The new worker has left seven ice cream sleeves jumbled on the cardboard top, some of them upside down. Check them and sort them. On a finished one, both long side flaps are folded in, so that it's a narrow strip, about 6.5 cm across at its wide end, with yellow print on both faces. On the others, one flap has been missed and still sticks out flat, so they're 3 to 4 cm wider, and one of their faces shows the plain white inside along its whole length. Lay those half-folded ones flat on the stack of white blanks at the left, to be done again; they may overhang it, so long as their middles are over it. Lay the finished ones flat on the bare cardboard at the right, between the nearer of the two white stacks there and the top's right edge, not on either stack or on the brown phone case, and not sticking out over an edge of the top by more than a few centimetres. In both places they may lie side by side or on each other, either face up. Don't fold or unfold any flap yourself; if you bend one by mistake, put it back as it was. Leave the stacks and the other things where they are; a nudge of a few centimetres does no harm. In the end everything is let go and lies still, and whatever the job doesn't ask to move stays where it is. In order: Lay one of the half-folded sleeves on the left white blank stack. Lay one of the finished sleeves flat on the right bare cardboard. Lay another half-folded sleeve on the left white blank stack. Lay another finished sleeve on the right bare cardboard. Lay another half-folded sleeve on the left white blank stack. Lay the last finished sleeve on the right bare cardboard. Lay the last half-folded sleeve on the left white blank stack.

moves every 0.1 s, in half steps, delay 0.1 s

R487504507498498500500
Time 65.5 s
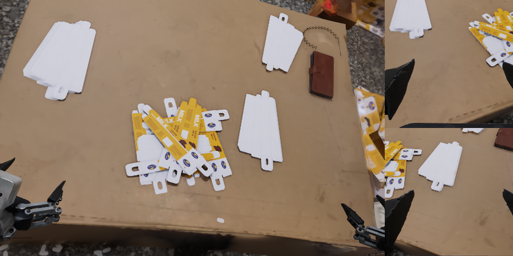C562 R639651281481557580597497525093e619620138 L477656285526562574595497469092e460597140

R474510513496496499500
R443518530493490497495e560496512
R416526541489486498495e579504527
R387536549485482497494
R377538559485480495500
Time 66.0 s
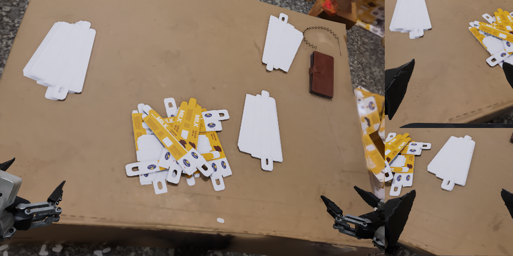C562 R628655287478563575595498530089e633619145 L477656285526562574595497469092e460597140

R364556554480474490495e790400695
R358568553475474489500e730428760
R366570552474474485495e647464785
R375566558478476482500e576482787
R374566564480476482495e525486787
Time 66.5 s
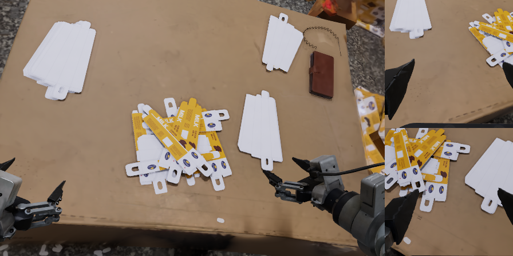C562 R597664301468572561589501545083e678608187 L477656285526562574595497469092e460597140

R370564573480476482500e488476794
R363566581480474480495e451468795
R360566587481472477500e419456786
R364562593485472475500e389446761
R379554590487476478500e373440711
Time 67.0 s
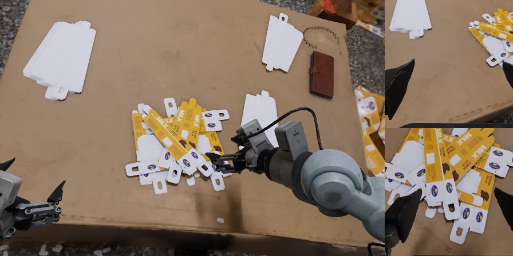C562 R564678315465584542580503560078e672605241 L477656285526562574595497469092e460597140

R407544574491484484500
R422538560491488487500
R447528539494492491500e421458573
R469516531498494492500e447460549
R493510516
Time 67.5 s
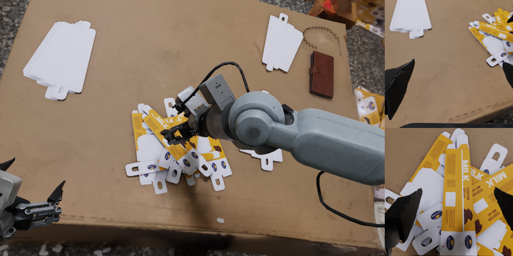C562 R542687329470590531571500570077e647595274 L477656285526562574595497469092e460597140

R499504504
hold
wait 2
R496512503498500500495
R493522507500500500495
R489544516500502500492
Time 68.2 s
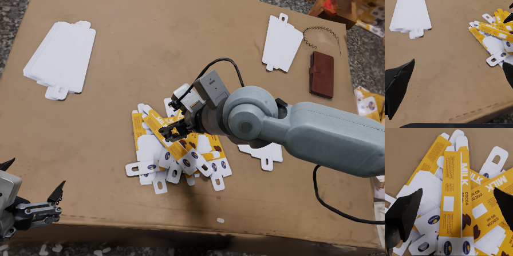C562 R541689331471591530571499571075e643593277 L477656285526562574595497469092e460597140

R485564517498500500494e459494520
R493568514500500500493e458488523
R503560516502500498495
R504548507
R500540502
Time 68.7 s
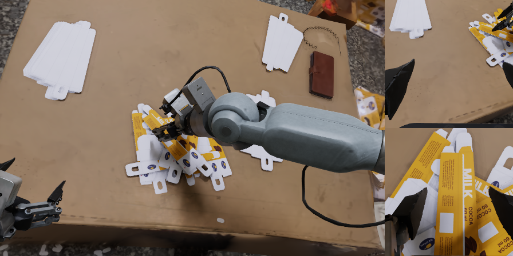C562 R538702334470591530571500571067e635593280 L477656285526562574595497469092e460597140

R500528498e480490510
R500518498e482482514
R503506504502500498492
R500502502500500500492
R500502500500500500484
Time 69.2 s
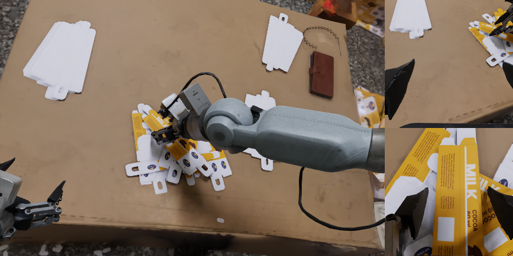C562 R538707334471591530571500570063e632593282 L477656285526562574595497469092e460597140

R500500500500500500484e490482510
R500500500500500500484e490482510
R500498500502498498489
R498496498500500500491
R498488498500500500492
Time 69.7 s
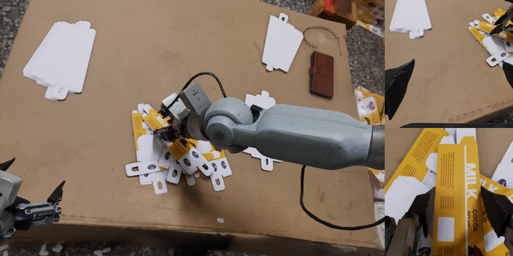C562 R538707334471591530571499570049e632590283 L477656285526562574595497469092e460597140

R498466500500500500492
R498446502
R499438506
R498442502e508450511
R498466500e500462510
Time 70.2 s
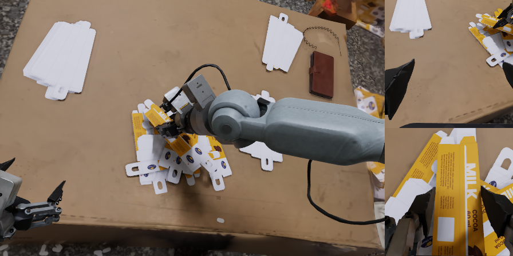C562 R538698334471591530571500570049e634586283 L477656285526562574595497469092e460597140

R500488502
R504504497
hold
hold
hold
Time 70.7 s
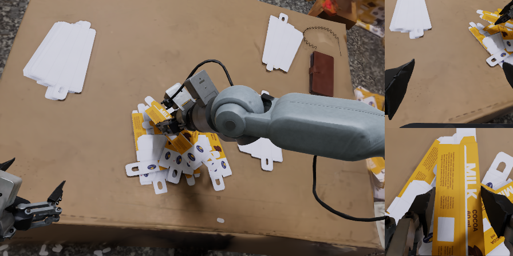C562 R538695334471591530571500571049e634582284 L477656285526562574595497469092e460597140

hold
hold
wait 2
R513498502 L511504506
R527498505 L521510514498500500500
R564496512500504500490 L551520531494498501500
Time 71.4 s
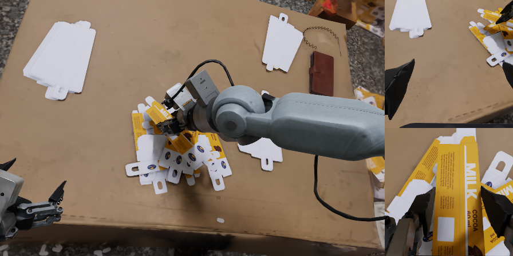C562 R539695334471591530571500571049e636581284 L478657285525562574595497470092e459599142

R591494516500508500490 L575526546493498504500e453548560
R620494521500518502490e576470471 L604530559493500504500e447572590
R633494520498524502490e582474461 L615538565491500504500
R640500519498528500490 L622538569490498502500
R637502519500530502490 L622542569490498502500e404548705
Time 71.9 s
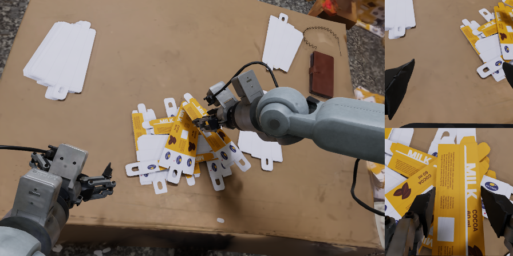C562 R566693339474591534580501560049e651576277 L498666299520569569597498474092e450615163

R637504519500532502490 L617552566487500507500e442552718
R640508519498532502490 L615552567487500507500
R639510521500532502490 L613548567489500506500
R641512521500532502490e556514442 L614548569489498506500e566556664
R640514519498532502490e549518441 L612550569489498506500
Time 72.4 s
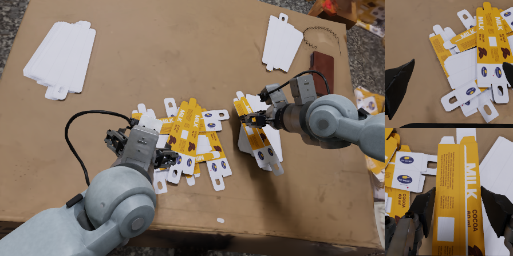C562 R601694345483590540593502535049e668575264 L528678315515577562597499477092e446630210

R641510523500532502490 L608548572489498506500
R640508525500532502490 L594546561489496504500e591524606
R639510523500532502490 L579540558493496505500
R631516523502524502490e523516463 L550530537495498505500
R622520520502518502490e516520470 L531520522
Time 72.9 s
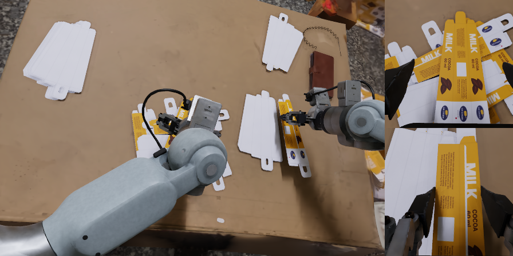C562 R635697350492590543599504510049e676577254 L553688330511582556598501480092e467639238

R605532514500512500490 L509510513e492478542
R588536513 L503504504e477470546
R559542509 L493500504
R541546502
R520536500 Le484476530
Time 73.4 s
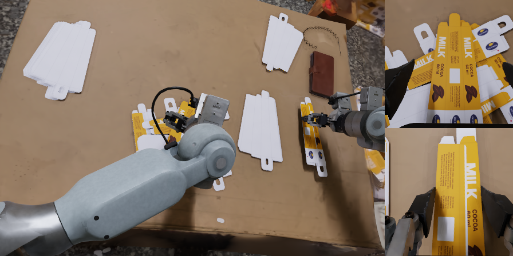C562 R655705354495589545600505503049e677581251 L555689332510583555598501480092e468636246

R514526499 Le479468539
R506512499500500500522 L495498505
R504506497500500500522
R504504497500500500517 Le487476527
R502504498498500500507 Le487476529
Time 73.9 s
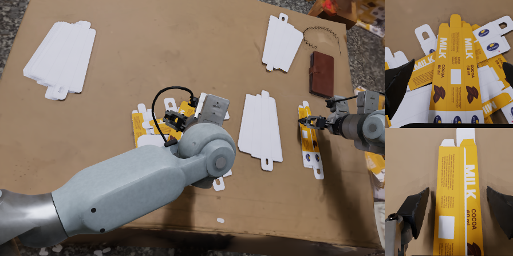C562 R657709354495589545600504503065e676583253 L555690332510583555598501480092e466633250

R504504497 L495498505
hold
hold
hold
hold
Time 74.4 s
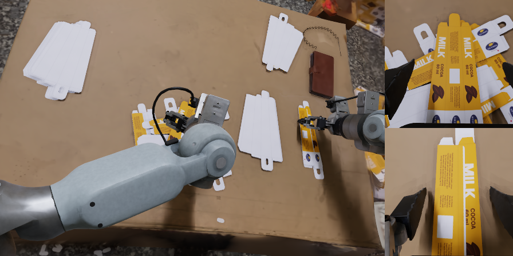C562 R657709354495590544600505503069e676583253 L555689333510583555598502480092e464631252

hold
hold
hold
R500482498 L500512498
R500464498 L500522498498500502500
R500422492 L502546498499500506500e507494517
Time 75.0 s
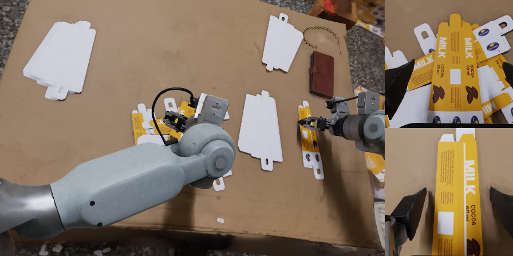C562 R657708353495590543600505503069e677582251 L555691333510583555598502480092e464630253

R498390482 L504564497502500508500e516496519
R492388471 L504564497502500508500
R488404462 L502558498
R487438466 L504546499
R492460479 L501542496
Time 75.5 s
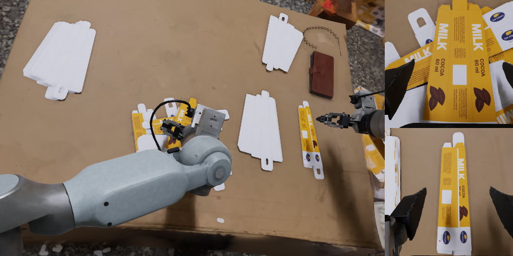C562 R658686345495590543600504502069e685572240 L555704333505583556598507481092e467630255

R492480491 L504526497
R498490498 L505518495e502494510
R498494502 L505508497500502500494e501492514
R501494504 L504502499500502500494
R501494504 L502500502500500500488
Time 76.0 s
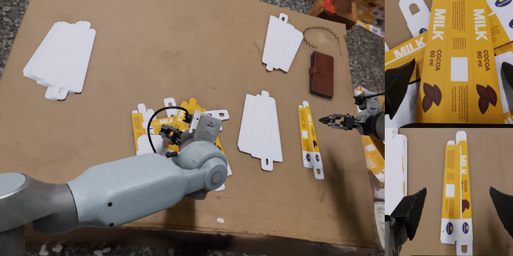C562 R657683343495590543600505503069e687570236 L555709332505583555598507480090e468630256

R500496502e499484506 L502500500500500500488
Re499486506 L502500500500500500488
L502500498500500500488
R498502498 L502500498500500500491
L502500498500500500494
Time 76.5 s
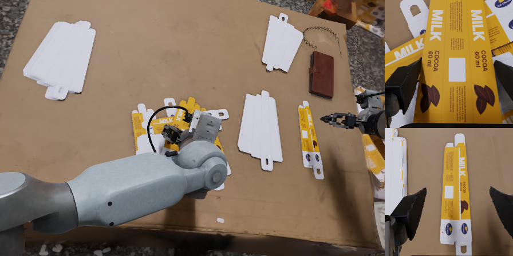C562 R657682344495590544600504502069e687568237 L555709333505583556598507481078e468630256

L502494500500500500494
L502488500500500500504
L502466500e490486512
L502444502e487482517
L503438505
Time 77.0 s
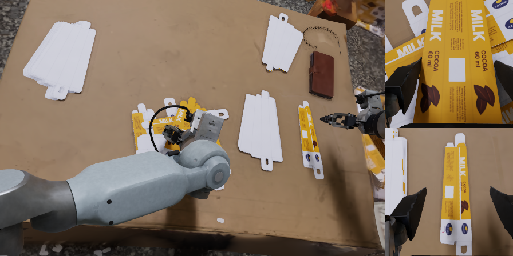C562 R657682344495590544600504503069e687568237 L555705332504583555598508481078e467629257

Re498484509 L504444501
Re498484509 L502466502
L503486504
hold
hold
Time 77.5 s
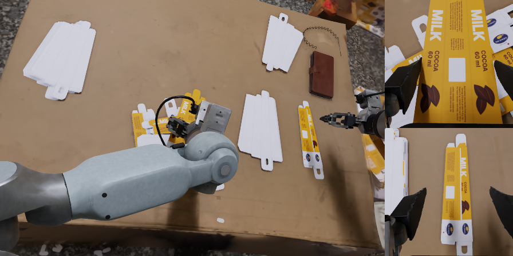C562 R657682344495590544600505503069e686566238 L555697333505583556598507481078e465627259

R490502500500494500500 L485498507500500500507
R478502500500488500500 L473496516
R449504500500472500506 L440492537
R426506499500460500506 L417488551
R404510497500448500508 L387488568502500498500e424442499
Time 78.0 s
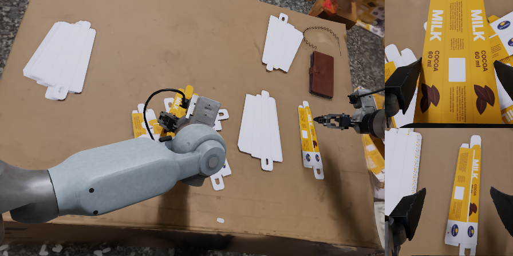C562 R650683344488590543598504517071e685566241 L547696337505583555598507480078e460623258

R389512498498440500505 L378492573e424436495
R388512500498440498506 L365496578
R393508503500440498500 L368502573500500500500
R392508501500440498506 L366502576
R394510501500440498505 L363502579502500500500
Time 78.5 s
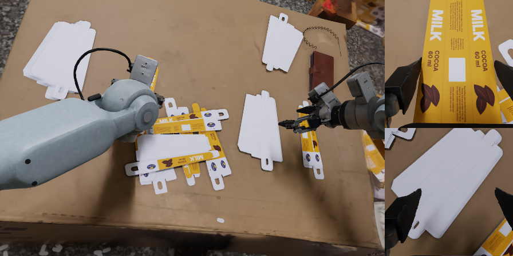C562 R621685343468590530575505566080e677566254 L517696354508583555598505478078e443610256

R392510501500440498506 L365504578
R394510503500440498500 L360506577500498500500
R395510505500440498506e428520566 L367512572
R395510507502440498500e421528563 L371516569
R391510506500442500500 L393528556
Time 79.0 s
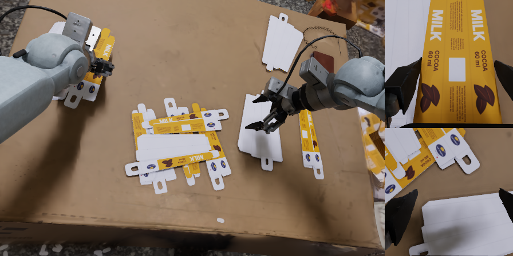C562 R592688342458591508527504596087e660567272 L486697373510583555597503477078e438602257

R389510506500440500500 L409534547502498500500
R408510508502448498500 L443542530
R426512507502456498500 L455546519
R455508507502470498500e443528520 L478536511
R475506507502482498500e467524509 L489524504
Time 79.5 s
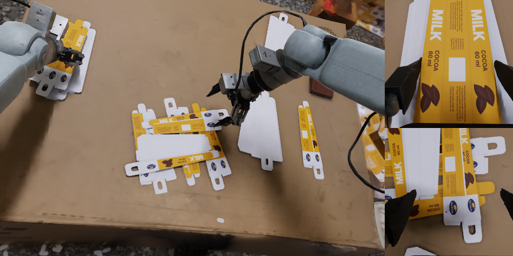C562 R567690341459590488480504598088e637573285 L469706382510582556597503478078e442603261

R489500506500494500500 L494512501498498500514
R495498505 L500508498498500500514e502492508
L504504499500500500511e499492506
hold
hold
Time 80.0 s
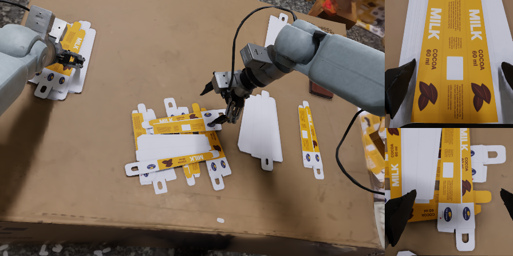C562 R564691342460591486475504597088e633576286 L468709382509583556598503478091e443603263

hold
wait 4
R509508502502500500495 L500482500
R515518503502500500495 L500466498
R529540504502500500490 L496426489
R542560506502500500491 L496398480
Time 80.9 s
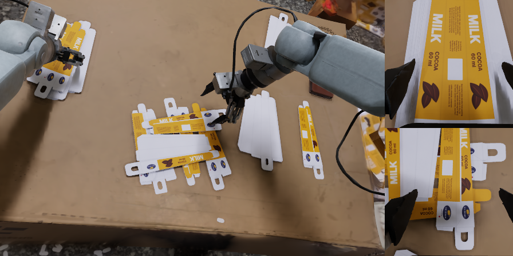C562 R566693343460591486474503597085e633577285 L468704381509583555598504479091e441600261

R538566505502500500491 L498396472
R525560503502500500494e494554489 L504412458
R511548502e492548489 L504446460
R498538500 L505466474
R496526501 L508486488
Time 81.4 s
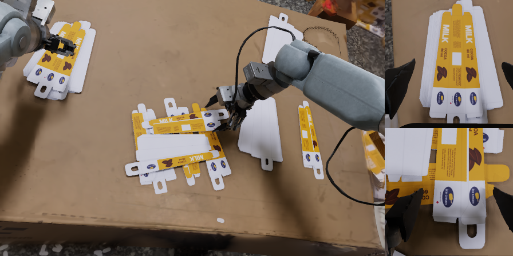C562 R572706343460591487474502596075e632587284 L465684373509582556598504479091e429590252

R500516500 L503494495e495480505
R502508502500502500492 Le498478509
R500504502500502500492 L496498501
R498502500500500500484
R498502498500500500484
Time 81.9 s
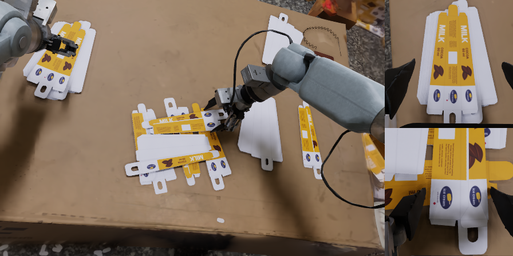C562 R572709344460591488474502597068e630590283 L466683373510582556598503478091e428587252

R498502498500500500487 L500504498
R499502496500500500491 L500504498e499490504
R499496496500500500492 Le499486506
R500490498500500500492 L498498502
R500468500e524488497 L496496503
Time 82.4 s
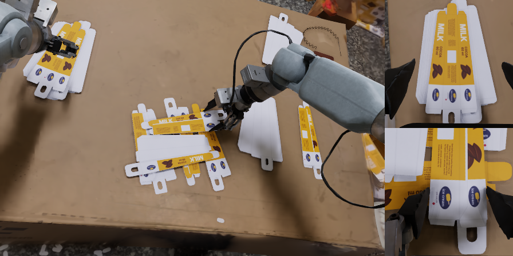C562 R572709343460591487474502597062e631589283 L466683372510583556597503478091e428586252

R501446504e536476495
R495436505
R495442503
R496466501 Le500484508
R498486502 Le499486506
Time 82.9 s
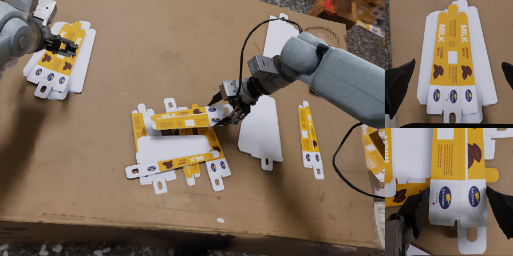C562 R572698343461591488474502597062e637584283 L466683372510582556598503478091e428585252

hold
hold
L500504498
L500504498
hold
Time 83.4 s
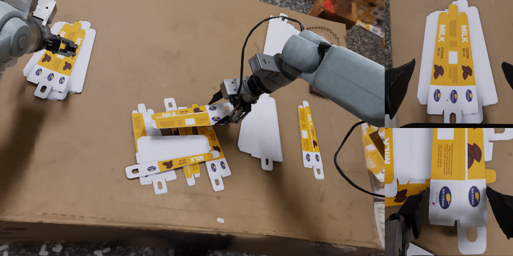C562 R572697343460591488474502597062e637583283 L466683372509583556598504478091e428584253

hold
hold
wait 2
R516498497 L515500493500506500500
R531496494500502500490 L527502484500510500500
R565494489500522500490 L558504464500522500500
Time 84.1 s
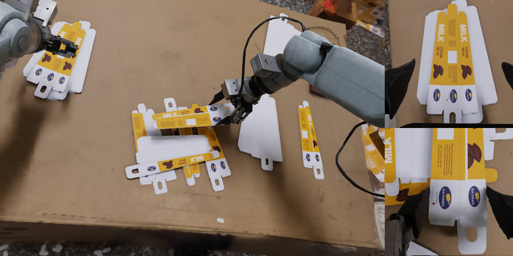C562 R574697343460591488475502597062e641583281 L467683372510582556597504476091e428584253

R588492482500538500490 L585506448500530498500
R599496474500554500490 L611510433498538498500
R591496474500566500490e618504409 L623510424498544498500
R585496467498568500490e607514401 L629510421498546498500
R581500467498570502490 L625510422498544498500
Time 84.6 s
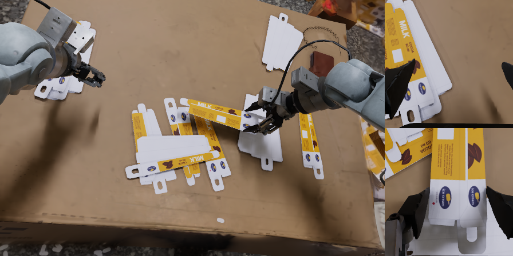C562 R598695340460592507521501598062e664580266 L490685358527583549585503448091e427583252

R582502471500570502490 L627510421498544498500
R585504469500568500490 L631510421500546498500
R587504468498568500490 L629508421500546498500
R586504472498570500490 L627508421498544500500
R589506474500570500490 L627508421498544500500
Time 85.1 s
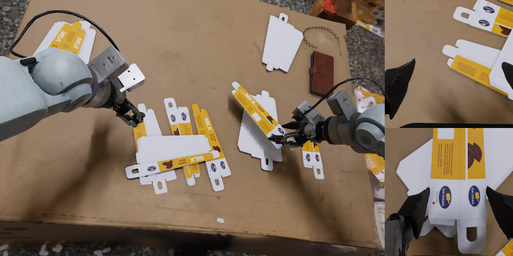C562 R622696335473591530577502563062e681583243 L521688339544583534558503419091e431584257

R588506472500570500490 L627508419498546498500
R590510472498564500490 L610508429498540498500e538524537
R591514474498558498490 L596506440500534500500e540524535
R591526478500540498490 L567506456500522500500
R585536477500522498490 L545506469498516500500
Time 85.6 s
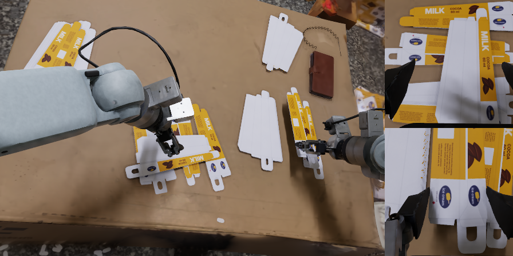C562 R645698329494592540599502510062e687585229 L548690323553583517528502404091e439588266

R568546482500510498490 L517504484498508500500
R546550487 L505500497
R524542487
R513530491
R505516497498500500521e498496513 Le504484509
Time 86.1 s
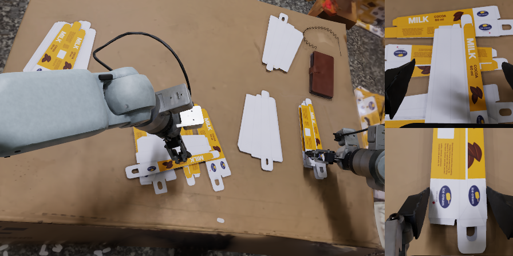C562 R657706326497591541600502503062e687586227 L552690320554583514523501403091e442589269

R501510496498500500521e498492513 Le504482511
R504504499500500498517
R502504500500500498507
R500504498
hold
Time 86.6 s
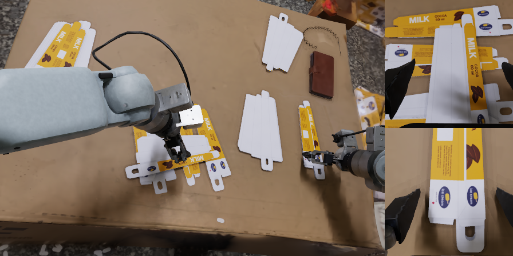C562 R658708326497592540600502503081e687585228 L552690320554583514522502403091e442587270

hold
hold
hold
hold
hold
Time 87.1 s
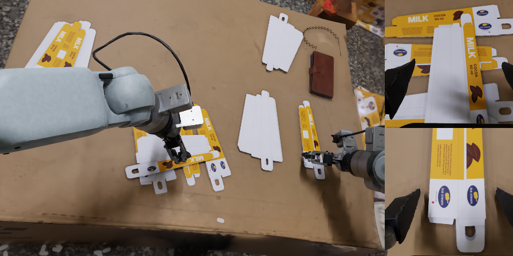C562 R658708326497592540600502503081e687584228 L552690320554583513522501403091e443587271

R500482500 L513510502
R502466498 L524520505
R502428487 L546540507498498500500
R500396482 L561556510498494500500
R496394472 L556562507
R492408461 L538564507
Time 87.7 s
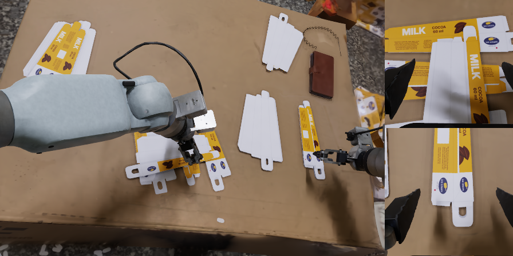C562 R659693322498592539600501502081e690578222 L563698322554583514524501403091e451593275

R493442463 L516558509
R493462477 L503552504
R496482491 L496536501
R500492498 L495524497
L498512498498500500494
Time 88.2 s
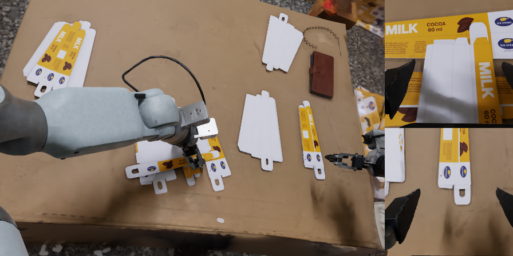C562 R658683315497592539600502503081e693572213 L567709324553583515525501403091e458600277

L497508496498500500494
L499504496500500500488
L499502496500500500488
L499502496498500500488
L499502496498500500489
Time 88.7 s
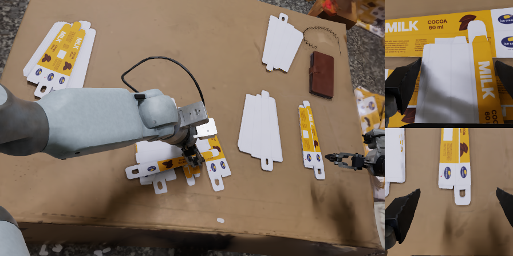C562 R658682316497592540600502503081e693572212 L567710324553583515525501403079e459600277

L499502496500500500492
L500502498500500500494
L500496498500500500494
L500488498500500500504
L500466498
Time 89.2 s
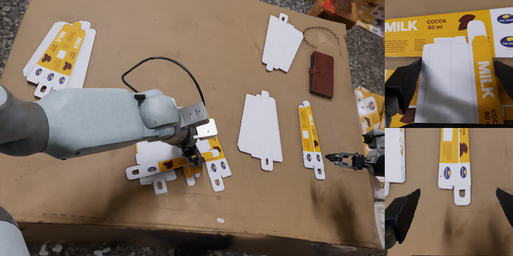C562 R658682316497592540600502503081e693572212 L567710323553583514525501403078e458600277

L499446504
L504436509
L503442505
Re501490504 L503466504
Re501490504 L501486504
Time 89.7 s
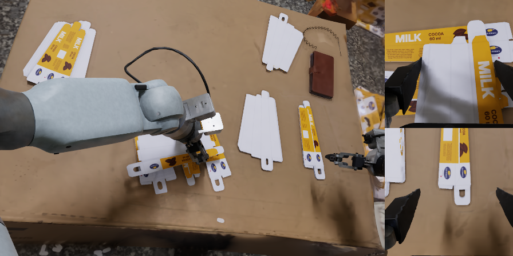C562 R658682316497592540600502503081e693571212 L567699323553584514525500403078e455595277

L500496502
L499496504
L499496504
L499498504
L499498504
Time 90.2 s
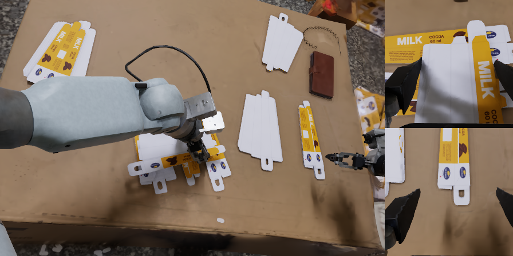C562 R658682316497592540600502503081e693571213 L567699323553583514525500403078e454595277

L499498504
hold
hold
hold
R486502503 L487498509500500500507
R474502503500498500500 L477496517
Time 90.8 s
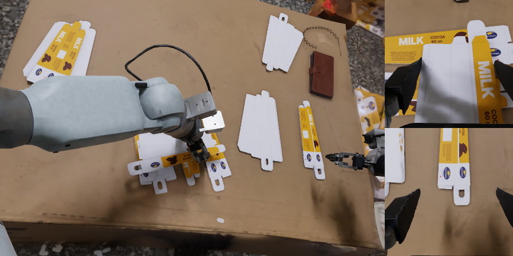C562 R658682316497592540600502503081e693571214 L567698323553583514525501403078e454594276

R438506506500492500500 L447492543500492500500
R414510509500490500500 L424488560500486500500
R380514512500486502500 L402486579500472500500
R368518512500486502500 L395484586500462500500
R360518512500486502500 L391492587498456502500
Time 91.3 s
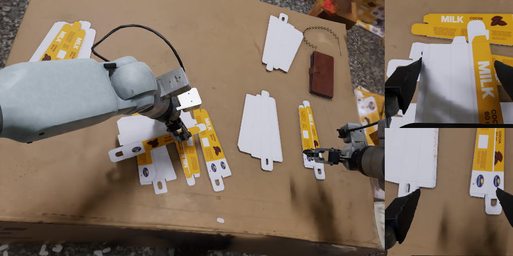C562 R638684319494591540600502510081e690576223 L550695337551583522539500408078e447591273

R362518512500486502500 L392500583498454500500
R362516512500486500500 L394504581500454500500
R362518513500486500500 L388506582498452500500
R362518513500484502500e442558575 L390506583498452500500
R368518514500486500500e437558570 L389506586500454500500
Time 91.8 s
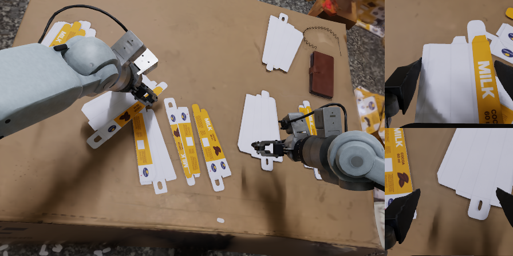C562 R602688323488591540597503522081e680587244 L522694358538584540573499432078e441591267

R385514515500490500500 L388508582500454500500
R397510515500490502500 L384508582498452502500
R437508513502494500500 L388508584498452500500
R463506507 L393508585500454500500
R487506505 L393516579500464500500
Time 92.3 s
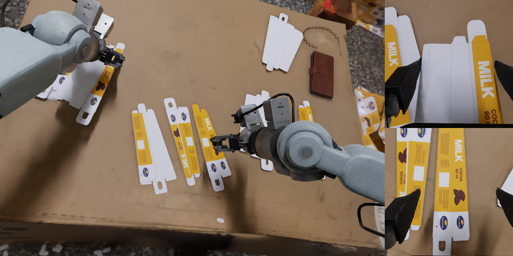C562 R577690325484591539595503531081e667596257 L494695379518584552595499468078e443594267

R496504501e495484515 L398520573498472500500
R504502501e501476514 L411528563498482500500
R503500504 L426532556500492500500
L442542536
L455546521
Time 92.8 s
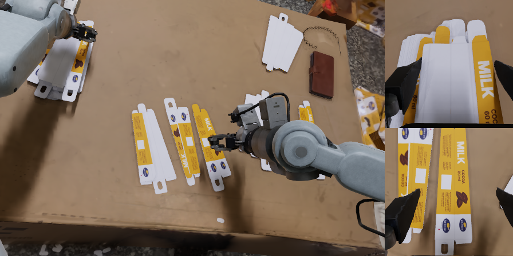C562 R576691326485591539595503530081e665594260 L474701395510584553599498484078e453598274

L476536511
Re500482510 L486528501
Re500478512 L492514500500498502514
L498508498500500502514
L504506497500500500511
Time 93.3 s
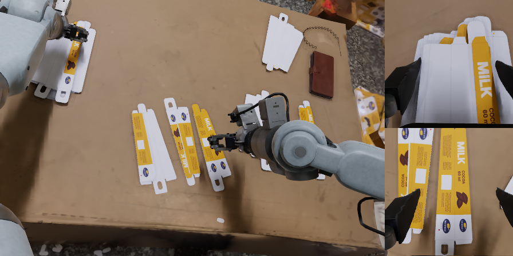C562 R576691326485591539595503530081e665592261 L469707398508584554599499486084e460601277

L505506497
L505506497
L505504497
L506502499
L504502499
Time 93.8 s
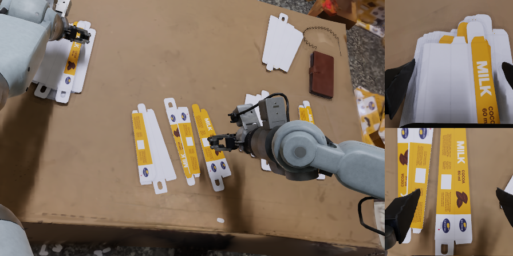C562 R577691326485591539595503530081e665592261 L470707397508584554599499486091e460601277

hold
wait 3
R500510500 L500484498
R498520498 L500468498
R498544498498498502493 L498430490
R495562495498498502493 L499396484
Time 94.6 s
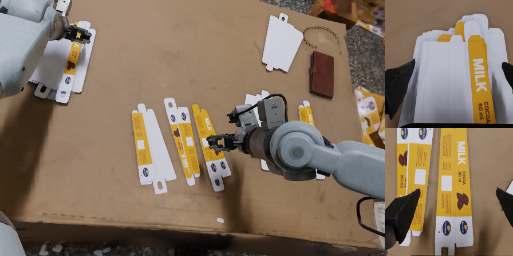C562 R576693326484590539595504531081e664593262 L469704396508584553599499486091e456599275

R503566495498500500492 L506396470
R499560496498500500495 L512414459
R504546499 L513448463
R504538497 L509468476
R502524498 L508484488e487474496
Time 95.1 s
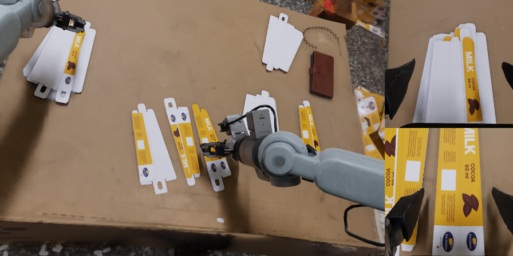C562 R575707326483591539595505531073e661598262 L468685388508584554599499487091e439590266

R502516498 L503492495e495474505
R502508500500500500492 L494496501
R502506498500500500492 L494498501
R500504498500500500484 L496496501
R500502498500500500484 L496496501
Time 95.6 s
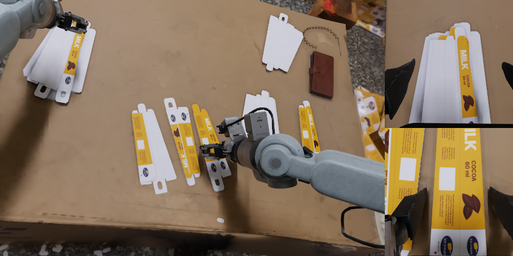C562 R575709326483591539595505531066e660599262 L469684387509584554599499486091e438586266

R502502498500500500484 L496498501e499482506
R502502498500500500489 Le502484508
R500496498500500500492
R500490498500500500492
R500466500500500500492
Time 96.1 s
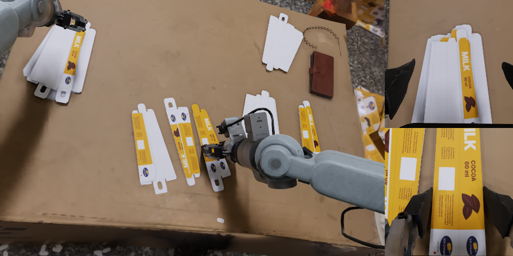C562 R575709326483591539595505531055e661599262 L469683388508584554599499486091e438584267

R502446502
R500436508 Le502480510
R497440505e515484493 Le502476512
R497464505e509494494 L498496502
R497484505
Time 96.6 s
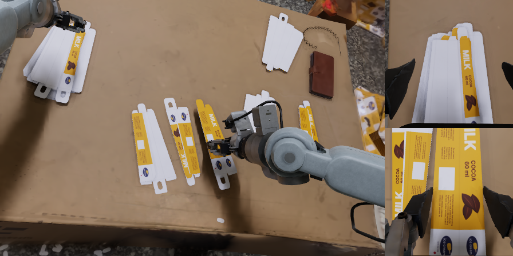C562 R575698325483591538595505531055e664596261 L468683387508584554599499486091e438582268

R502496502
hold
hold
hold
hold
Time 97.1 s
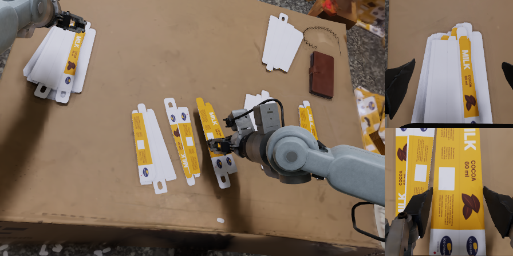C562 R575697325483591538595505531055e664595261 L468683387508584554599499486091e438582268

hold
hold
hold
R513496504 L512502489498498500500
R528494507 L522504477
R564486514500506500490 L549508449496492501500
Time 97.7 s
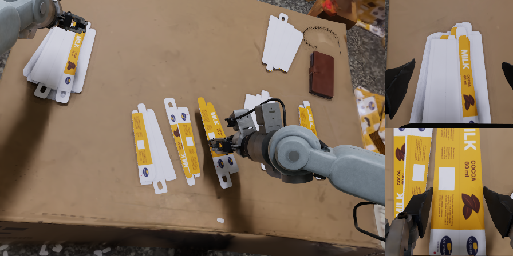C562 R577697326483591538595505531055e666594259 L470683386508584553599499487091e438582268

R593480518500510498490 L567512425494486501500
R623484522502518498490 L601518402492486502500
R633488524502522498490 L613518394492486502500
R642496525501524496490 L616518387492486500500
R642498528501524496490 L614518387492484500500
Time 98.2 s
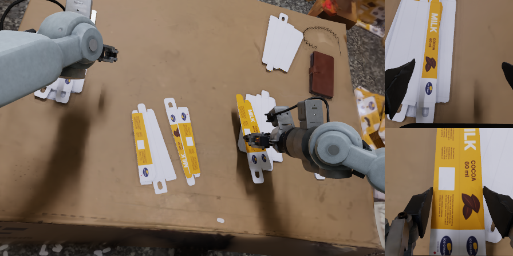C562 R604694330490591540598503518055e676588249 L488686366497587550600502503091e437585265

R644504528499526496490e531492451 L618516388492486500500
R648506527499526496490e525498454 L616516389492486500500e535558511
R637514523499524496490 L610516388492484500500e545568511
R631520521501520496490 L612518388489484498500
R607530517500512498490 L600516400491486498500
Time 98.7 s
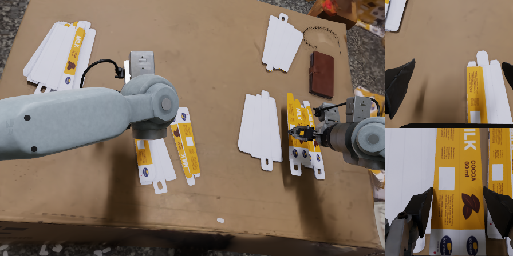C562 R639695337501591541600500497055e683585239 L515690339489590543598503519091e445596268

R595538514500506498490 L587512415494486499500
R567544507 L555510440494490501500
R545552499 L537506462
R520542498 L509504482
R510530498 L502504491
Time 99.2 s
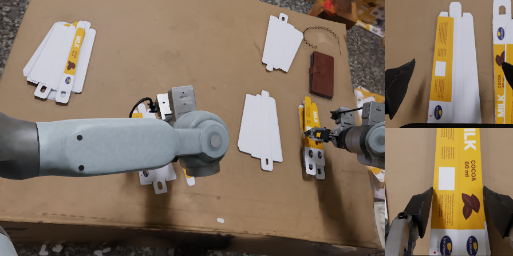C562 R656703340504591542600499493055e683586238 L532692324486591538596504528091e456604273

R504516497500500500522 L497502496e501476516
R501510496498500500522 L498502498e502468520
R499506496498500500517 L498498502
R500504498500500500507
R498504498 L497504496
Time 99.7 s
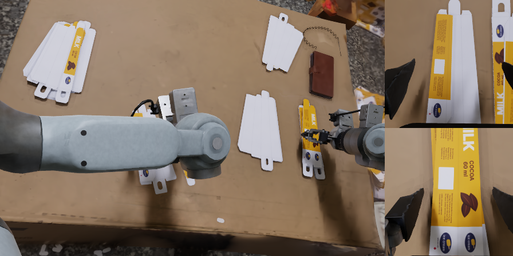C562 R657706340504591541600499493074e682587239 L532692323486591538596504528091e456601275

R500504498
R499504496
R498504498
R500502498
hold
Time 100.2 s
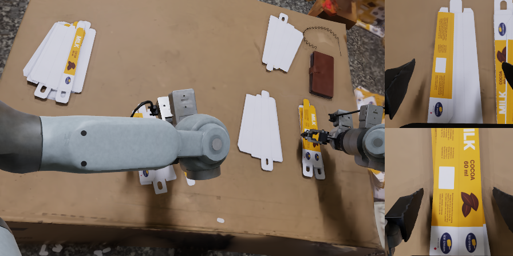C562 R657706340504591541600499493075e683587239 L532692323485592537596504528091e457601275

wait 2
R500484500 L499510504
R500468498 L498520509
R500430492 L495544515
R497398486 L493564518
R493398475 L490568512e517514503
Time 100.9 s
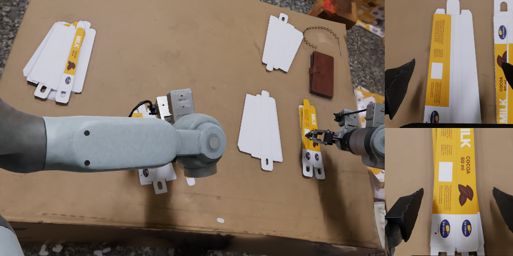C562 R658698337504591540600499493075e685583235 L532698325486591538596503527091e458602275

R489414464 L489560508e517514503
R489446464 L493548504
R492464479 L495538503
R495482493 L498528498
R498490500 L498518498
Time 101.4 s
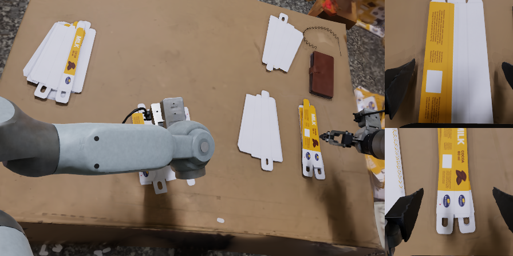C562 R656683330504591541600499493075e690576226 L531710327486592538596504527091e461606275

R501494504 L500510498500498500494
R501494504 L500506498500498500494
R501494504e500486508 L500502498498500500488
R501494504e500484508 L500502498498500500488
L500500500500500500488
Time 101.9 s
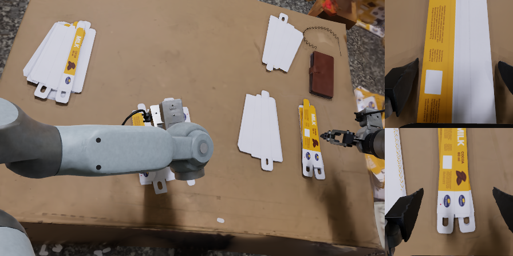C562 R656682330504591542600499493075e690575226 L531711327486592537596504528083e462607275

L498502500500500500488e504492507
L498502498500500500489e504492507
L497502496500500502492
L497496496498500502494
L496490499498500500494
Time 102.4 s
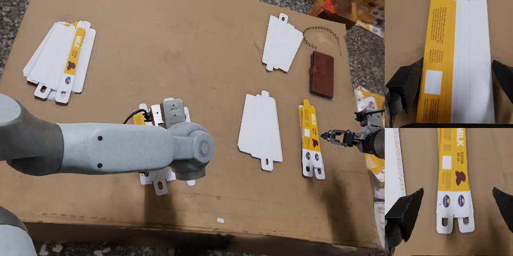C562 R656682330504591541600499493075e690574226 L531711327486591538596503528074e462605276

L498468498500500500504
L498448500
L505440503
L504444501
L504468501
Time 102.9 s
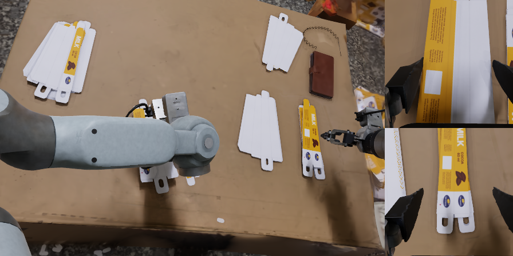C562 R656682330504591541600499493075e690574226 L530702327485591537596504529074e460602276

Re499490506 L502488502
Re499490506
hold
hold
hold
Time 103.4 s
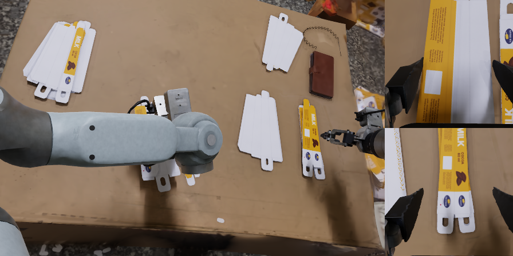C562 R656682330504591542600499493075e690573227 L531700327485591538596504528074e459601277

hold
hold
hold
hold
R485502499 L490494510500500500507
R471504500500498500500 L478490521
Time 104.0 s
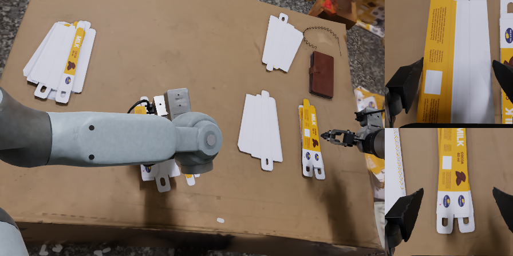C562 R656682330504591542600499493075e690573228 L530699327485592537596504528075e458600276

R434508497500492500500 L451478549500504500500
R409510494500490498500 L430472569500508500500
R376514490498486500500 L405474595504510499500
R360516492498486500500 L396482601504516499500
R355518490498486500500 L384492605502516502500
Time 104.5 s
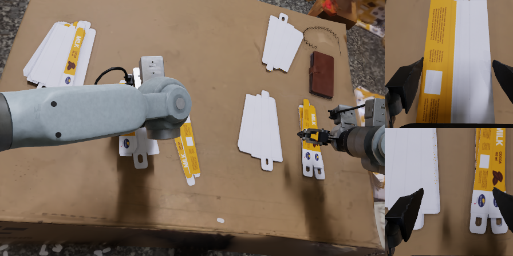C562 R635684330501591542600499499075e686577236 L515694342490592538598503519075e449592273

R355518490500484500500 L382498605502516502500e467486476
R357516490500486500505e451558561 L382504605502516502500e478494482
R357516490498486500505e443566560 L380508602502514502500
R354514493498486500505 L383512597500514502500
R358514496500486500500 L387512596500512502500
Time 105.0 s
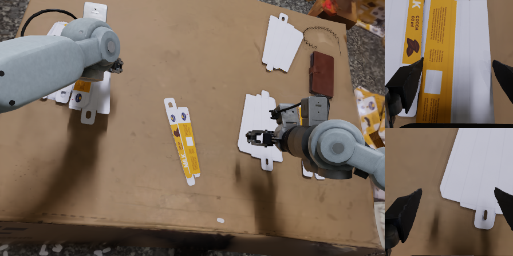C562 R599688328497591541599498512078e673588253 L489694368498591541600502501075e443588270

R360514495500486500500 L402526581
R364516495500488500500e414560550 L418536568502500502500
R379514498500490500500e418558537 L442544544
R393514497500490500500 L454550526
R431508504502494500500 L476540511
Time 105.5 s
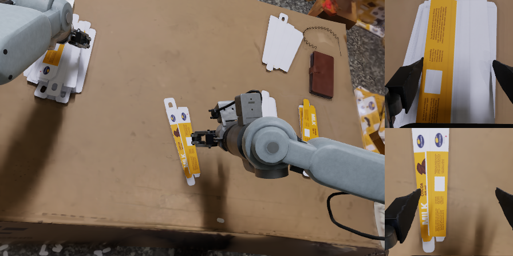C562 R564691326491591541597499524080e654600267 L470701385500591542600502496075e449589275

R460506502 L487528505
R490506502 L494514501500500502517e515494511
L500508498498500500517e511488512
R504502501 L500502500498500500514
R505502503 L501498504500500500505
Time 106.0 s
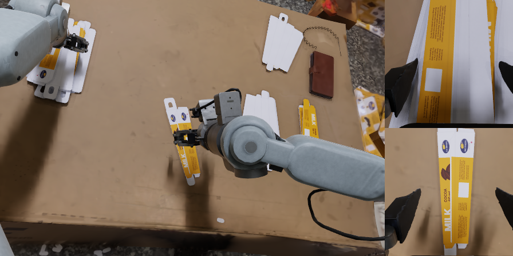C562 R556691326490591541597499526080e647603270 L468706385499591541600503497088e453590278

hold
hold
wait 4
R500516500500498500496 L502486500
R498532502 L502470498
R500558500498500500491 L500432490
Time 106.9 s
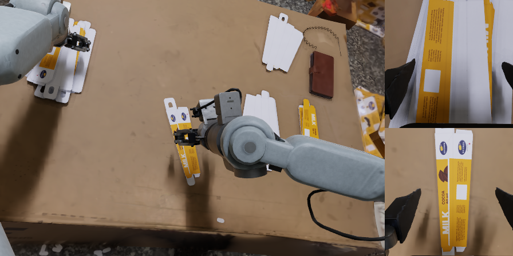C562 R557693327491590542597498526079e647604269 L468705385499591541600503496091e452589277

R498574498496500503492 L498404480
R501570496496500501495 L504406469
R504556497 L512422457
R500534500e492522489 L512454459
R500524498e496518489 L511472471e479464486
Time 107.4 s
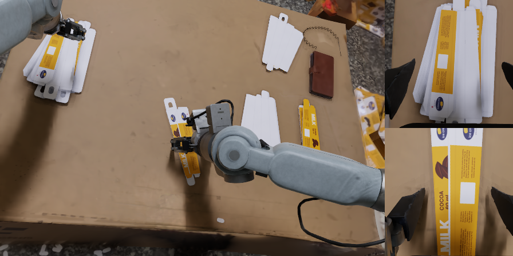C562 R557708328490591540597499526072e644609268 L466686378498591541600504497091e440578270

R498510498500500502492 L507488486e494468499
R496502501500500502492 L501494496
R496500499500500502484
R498500498500500500484
R500500498500500500484 Le503486505
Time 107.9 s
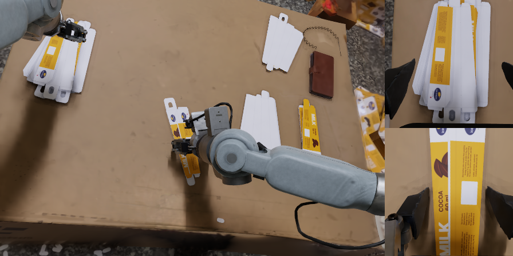C562 R556710328490591541597499526060e643611267 L467683376499591541600503496091e438573269

R500502498500500500488 Le503486505
R500496498500500500491
R502490498500500500492
R500466500500500500492
R496446501 Le506480509
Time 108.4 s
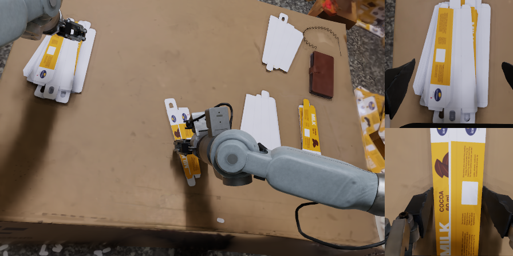C562 R557709327490591540597499526054e644610267 L467683376499591542600503497091e438572270

R493434507 Le508476511
R495440503
R495464503
R493484504
R496496501
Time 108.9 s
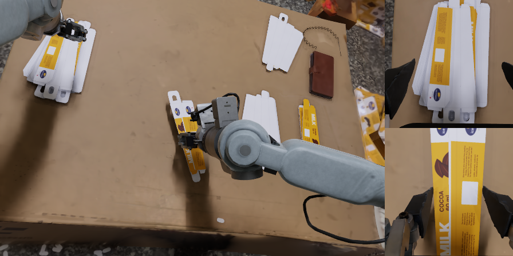C562 R557698327490591541597499526054e647607268 L467683376499591541600503496091e439570271

R498496500
R498496500
R498496500
hold
hold
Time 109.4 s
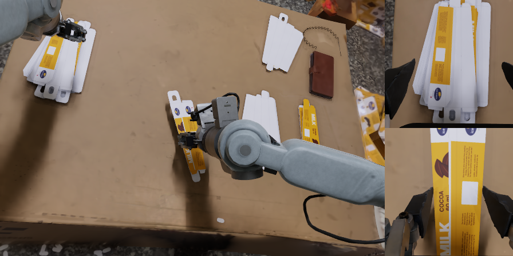C562 R556698327490591541597499526054e647606267 L467683376499591541600503496091e439569271

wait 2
R515496503
R529494504
R569486511500502500490
R598480513500504500490
R630480519500510500490
R640484519500510500490
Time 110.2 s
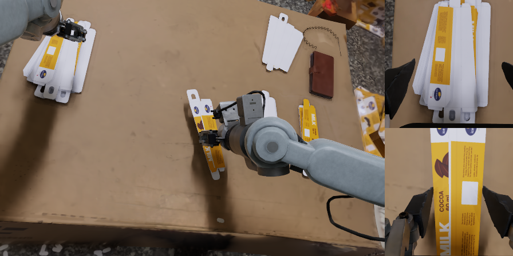C562 R572695329491591540597499524054e658601262 L467683376499591541600503496091e439569271

R647490519502512498490
R649496519502512498490
R646500518500512500490e562472432
R653502520502514498490e554474434
R655506518502514498490
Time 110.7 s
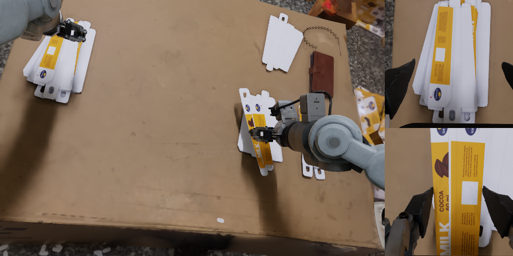C562 R609693334495591542599499514054e676592248 L467683376499591541600503496091e439569271

R652510514500512498490
R648512517500512498490
R642514518500510498490
R621526514500508498490
R604536510
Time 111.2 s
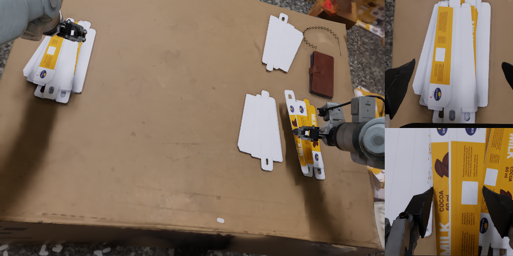C562 R644695339499591542600498506054e684586237 L467683376499591541600503496091e439569271

R570546502
R551552498
R526542497
R511530496
R503516495500500500521
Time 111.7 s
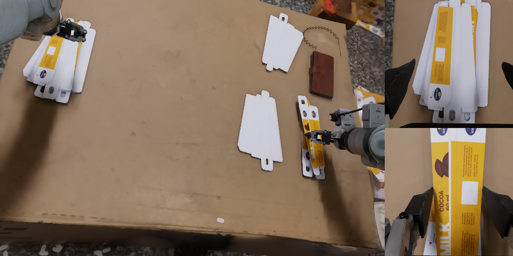C562 R657704340500591542600498504054e684587237 L467683376499591541600503496091e439569271

R503510495500500500521
R501508496498498500517
R501506496498498500507e500492508
R503506495e499492506
hold
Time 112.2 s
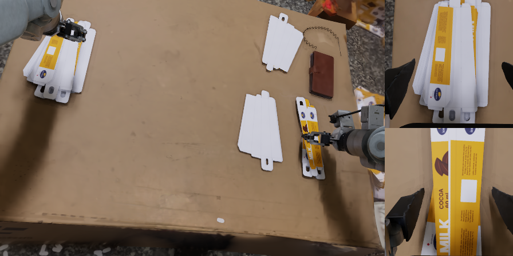C562 R657705340500591542600498504073e683587237 L467683376499591541600503496091e439569271

hold
hold
R500486498
R499470496
R500432490
R500402482
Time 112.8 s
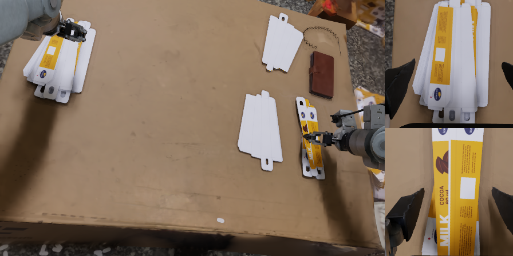C562 R657702338500591541600498505073e685585235 L467683376499591541600503496091e439569271

R499400474
R494418460
R493450463
R493468475
R496484491
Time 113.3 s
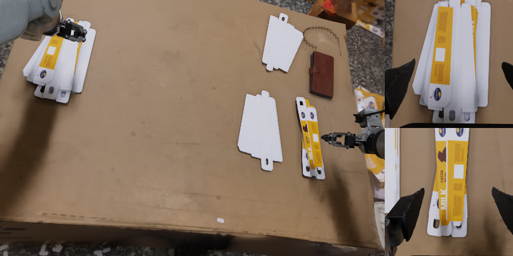C562 R658684330500591542600498504073e690576225 L467683376499591541600503496091e439569271

R500492498
hold
hold
hold
hold
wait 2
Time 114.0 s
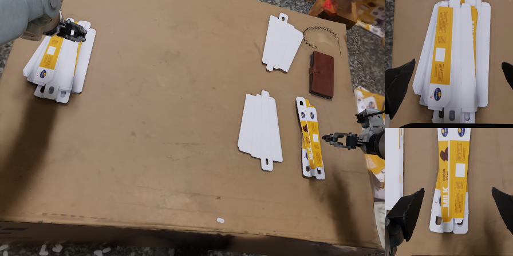C562 R657682330500591542600498505073e691575223 L467683376499591541600503496091e439569271

hold
hold
hold
hold
hold
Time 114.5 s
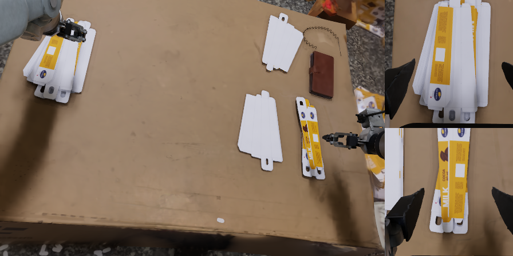C562 R657682330500591542600498505073e691575223 L467683376499591541600503496091e439569271

hold
hold
hold
hold
hold
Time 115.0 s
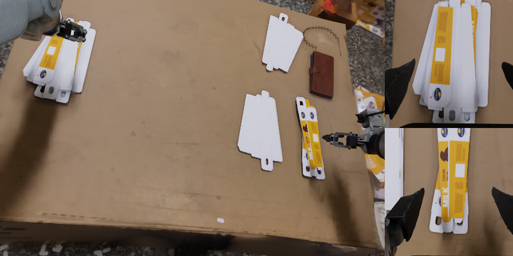C562 R657682330500591542600498505073e691575223 L467683376499591541600503496091e439569271

hold
hold
hold
hold
hold
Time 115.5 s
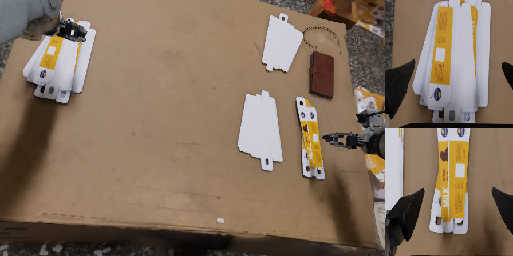C562 R657682330500591542600498505073e691575223 L467683376499591541600503496091e439569271

done
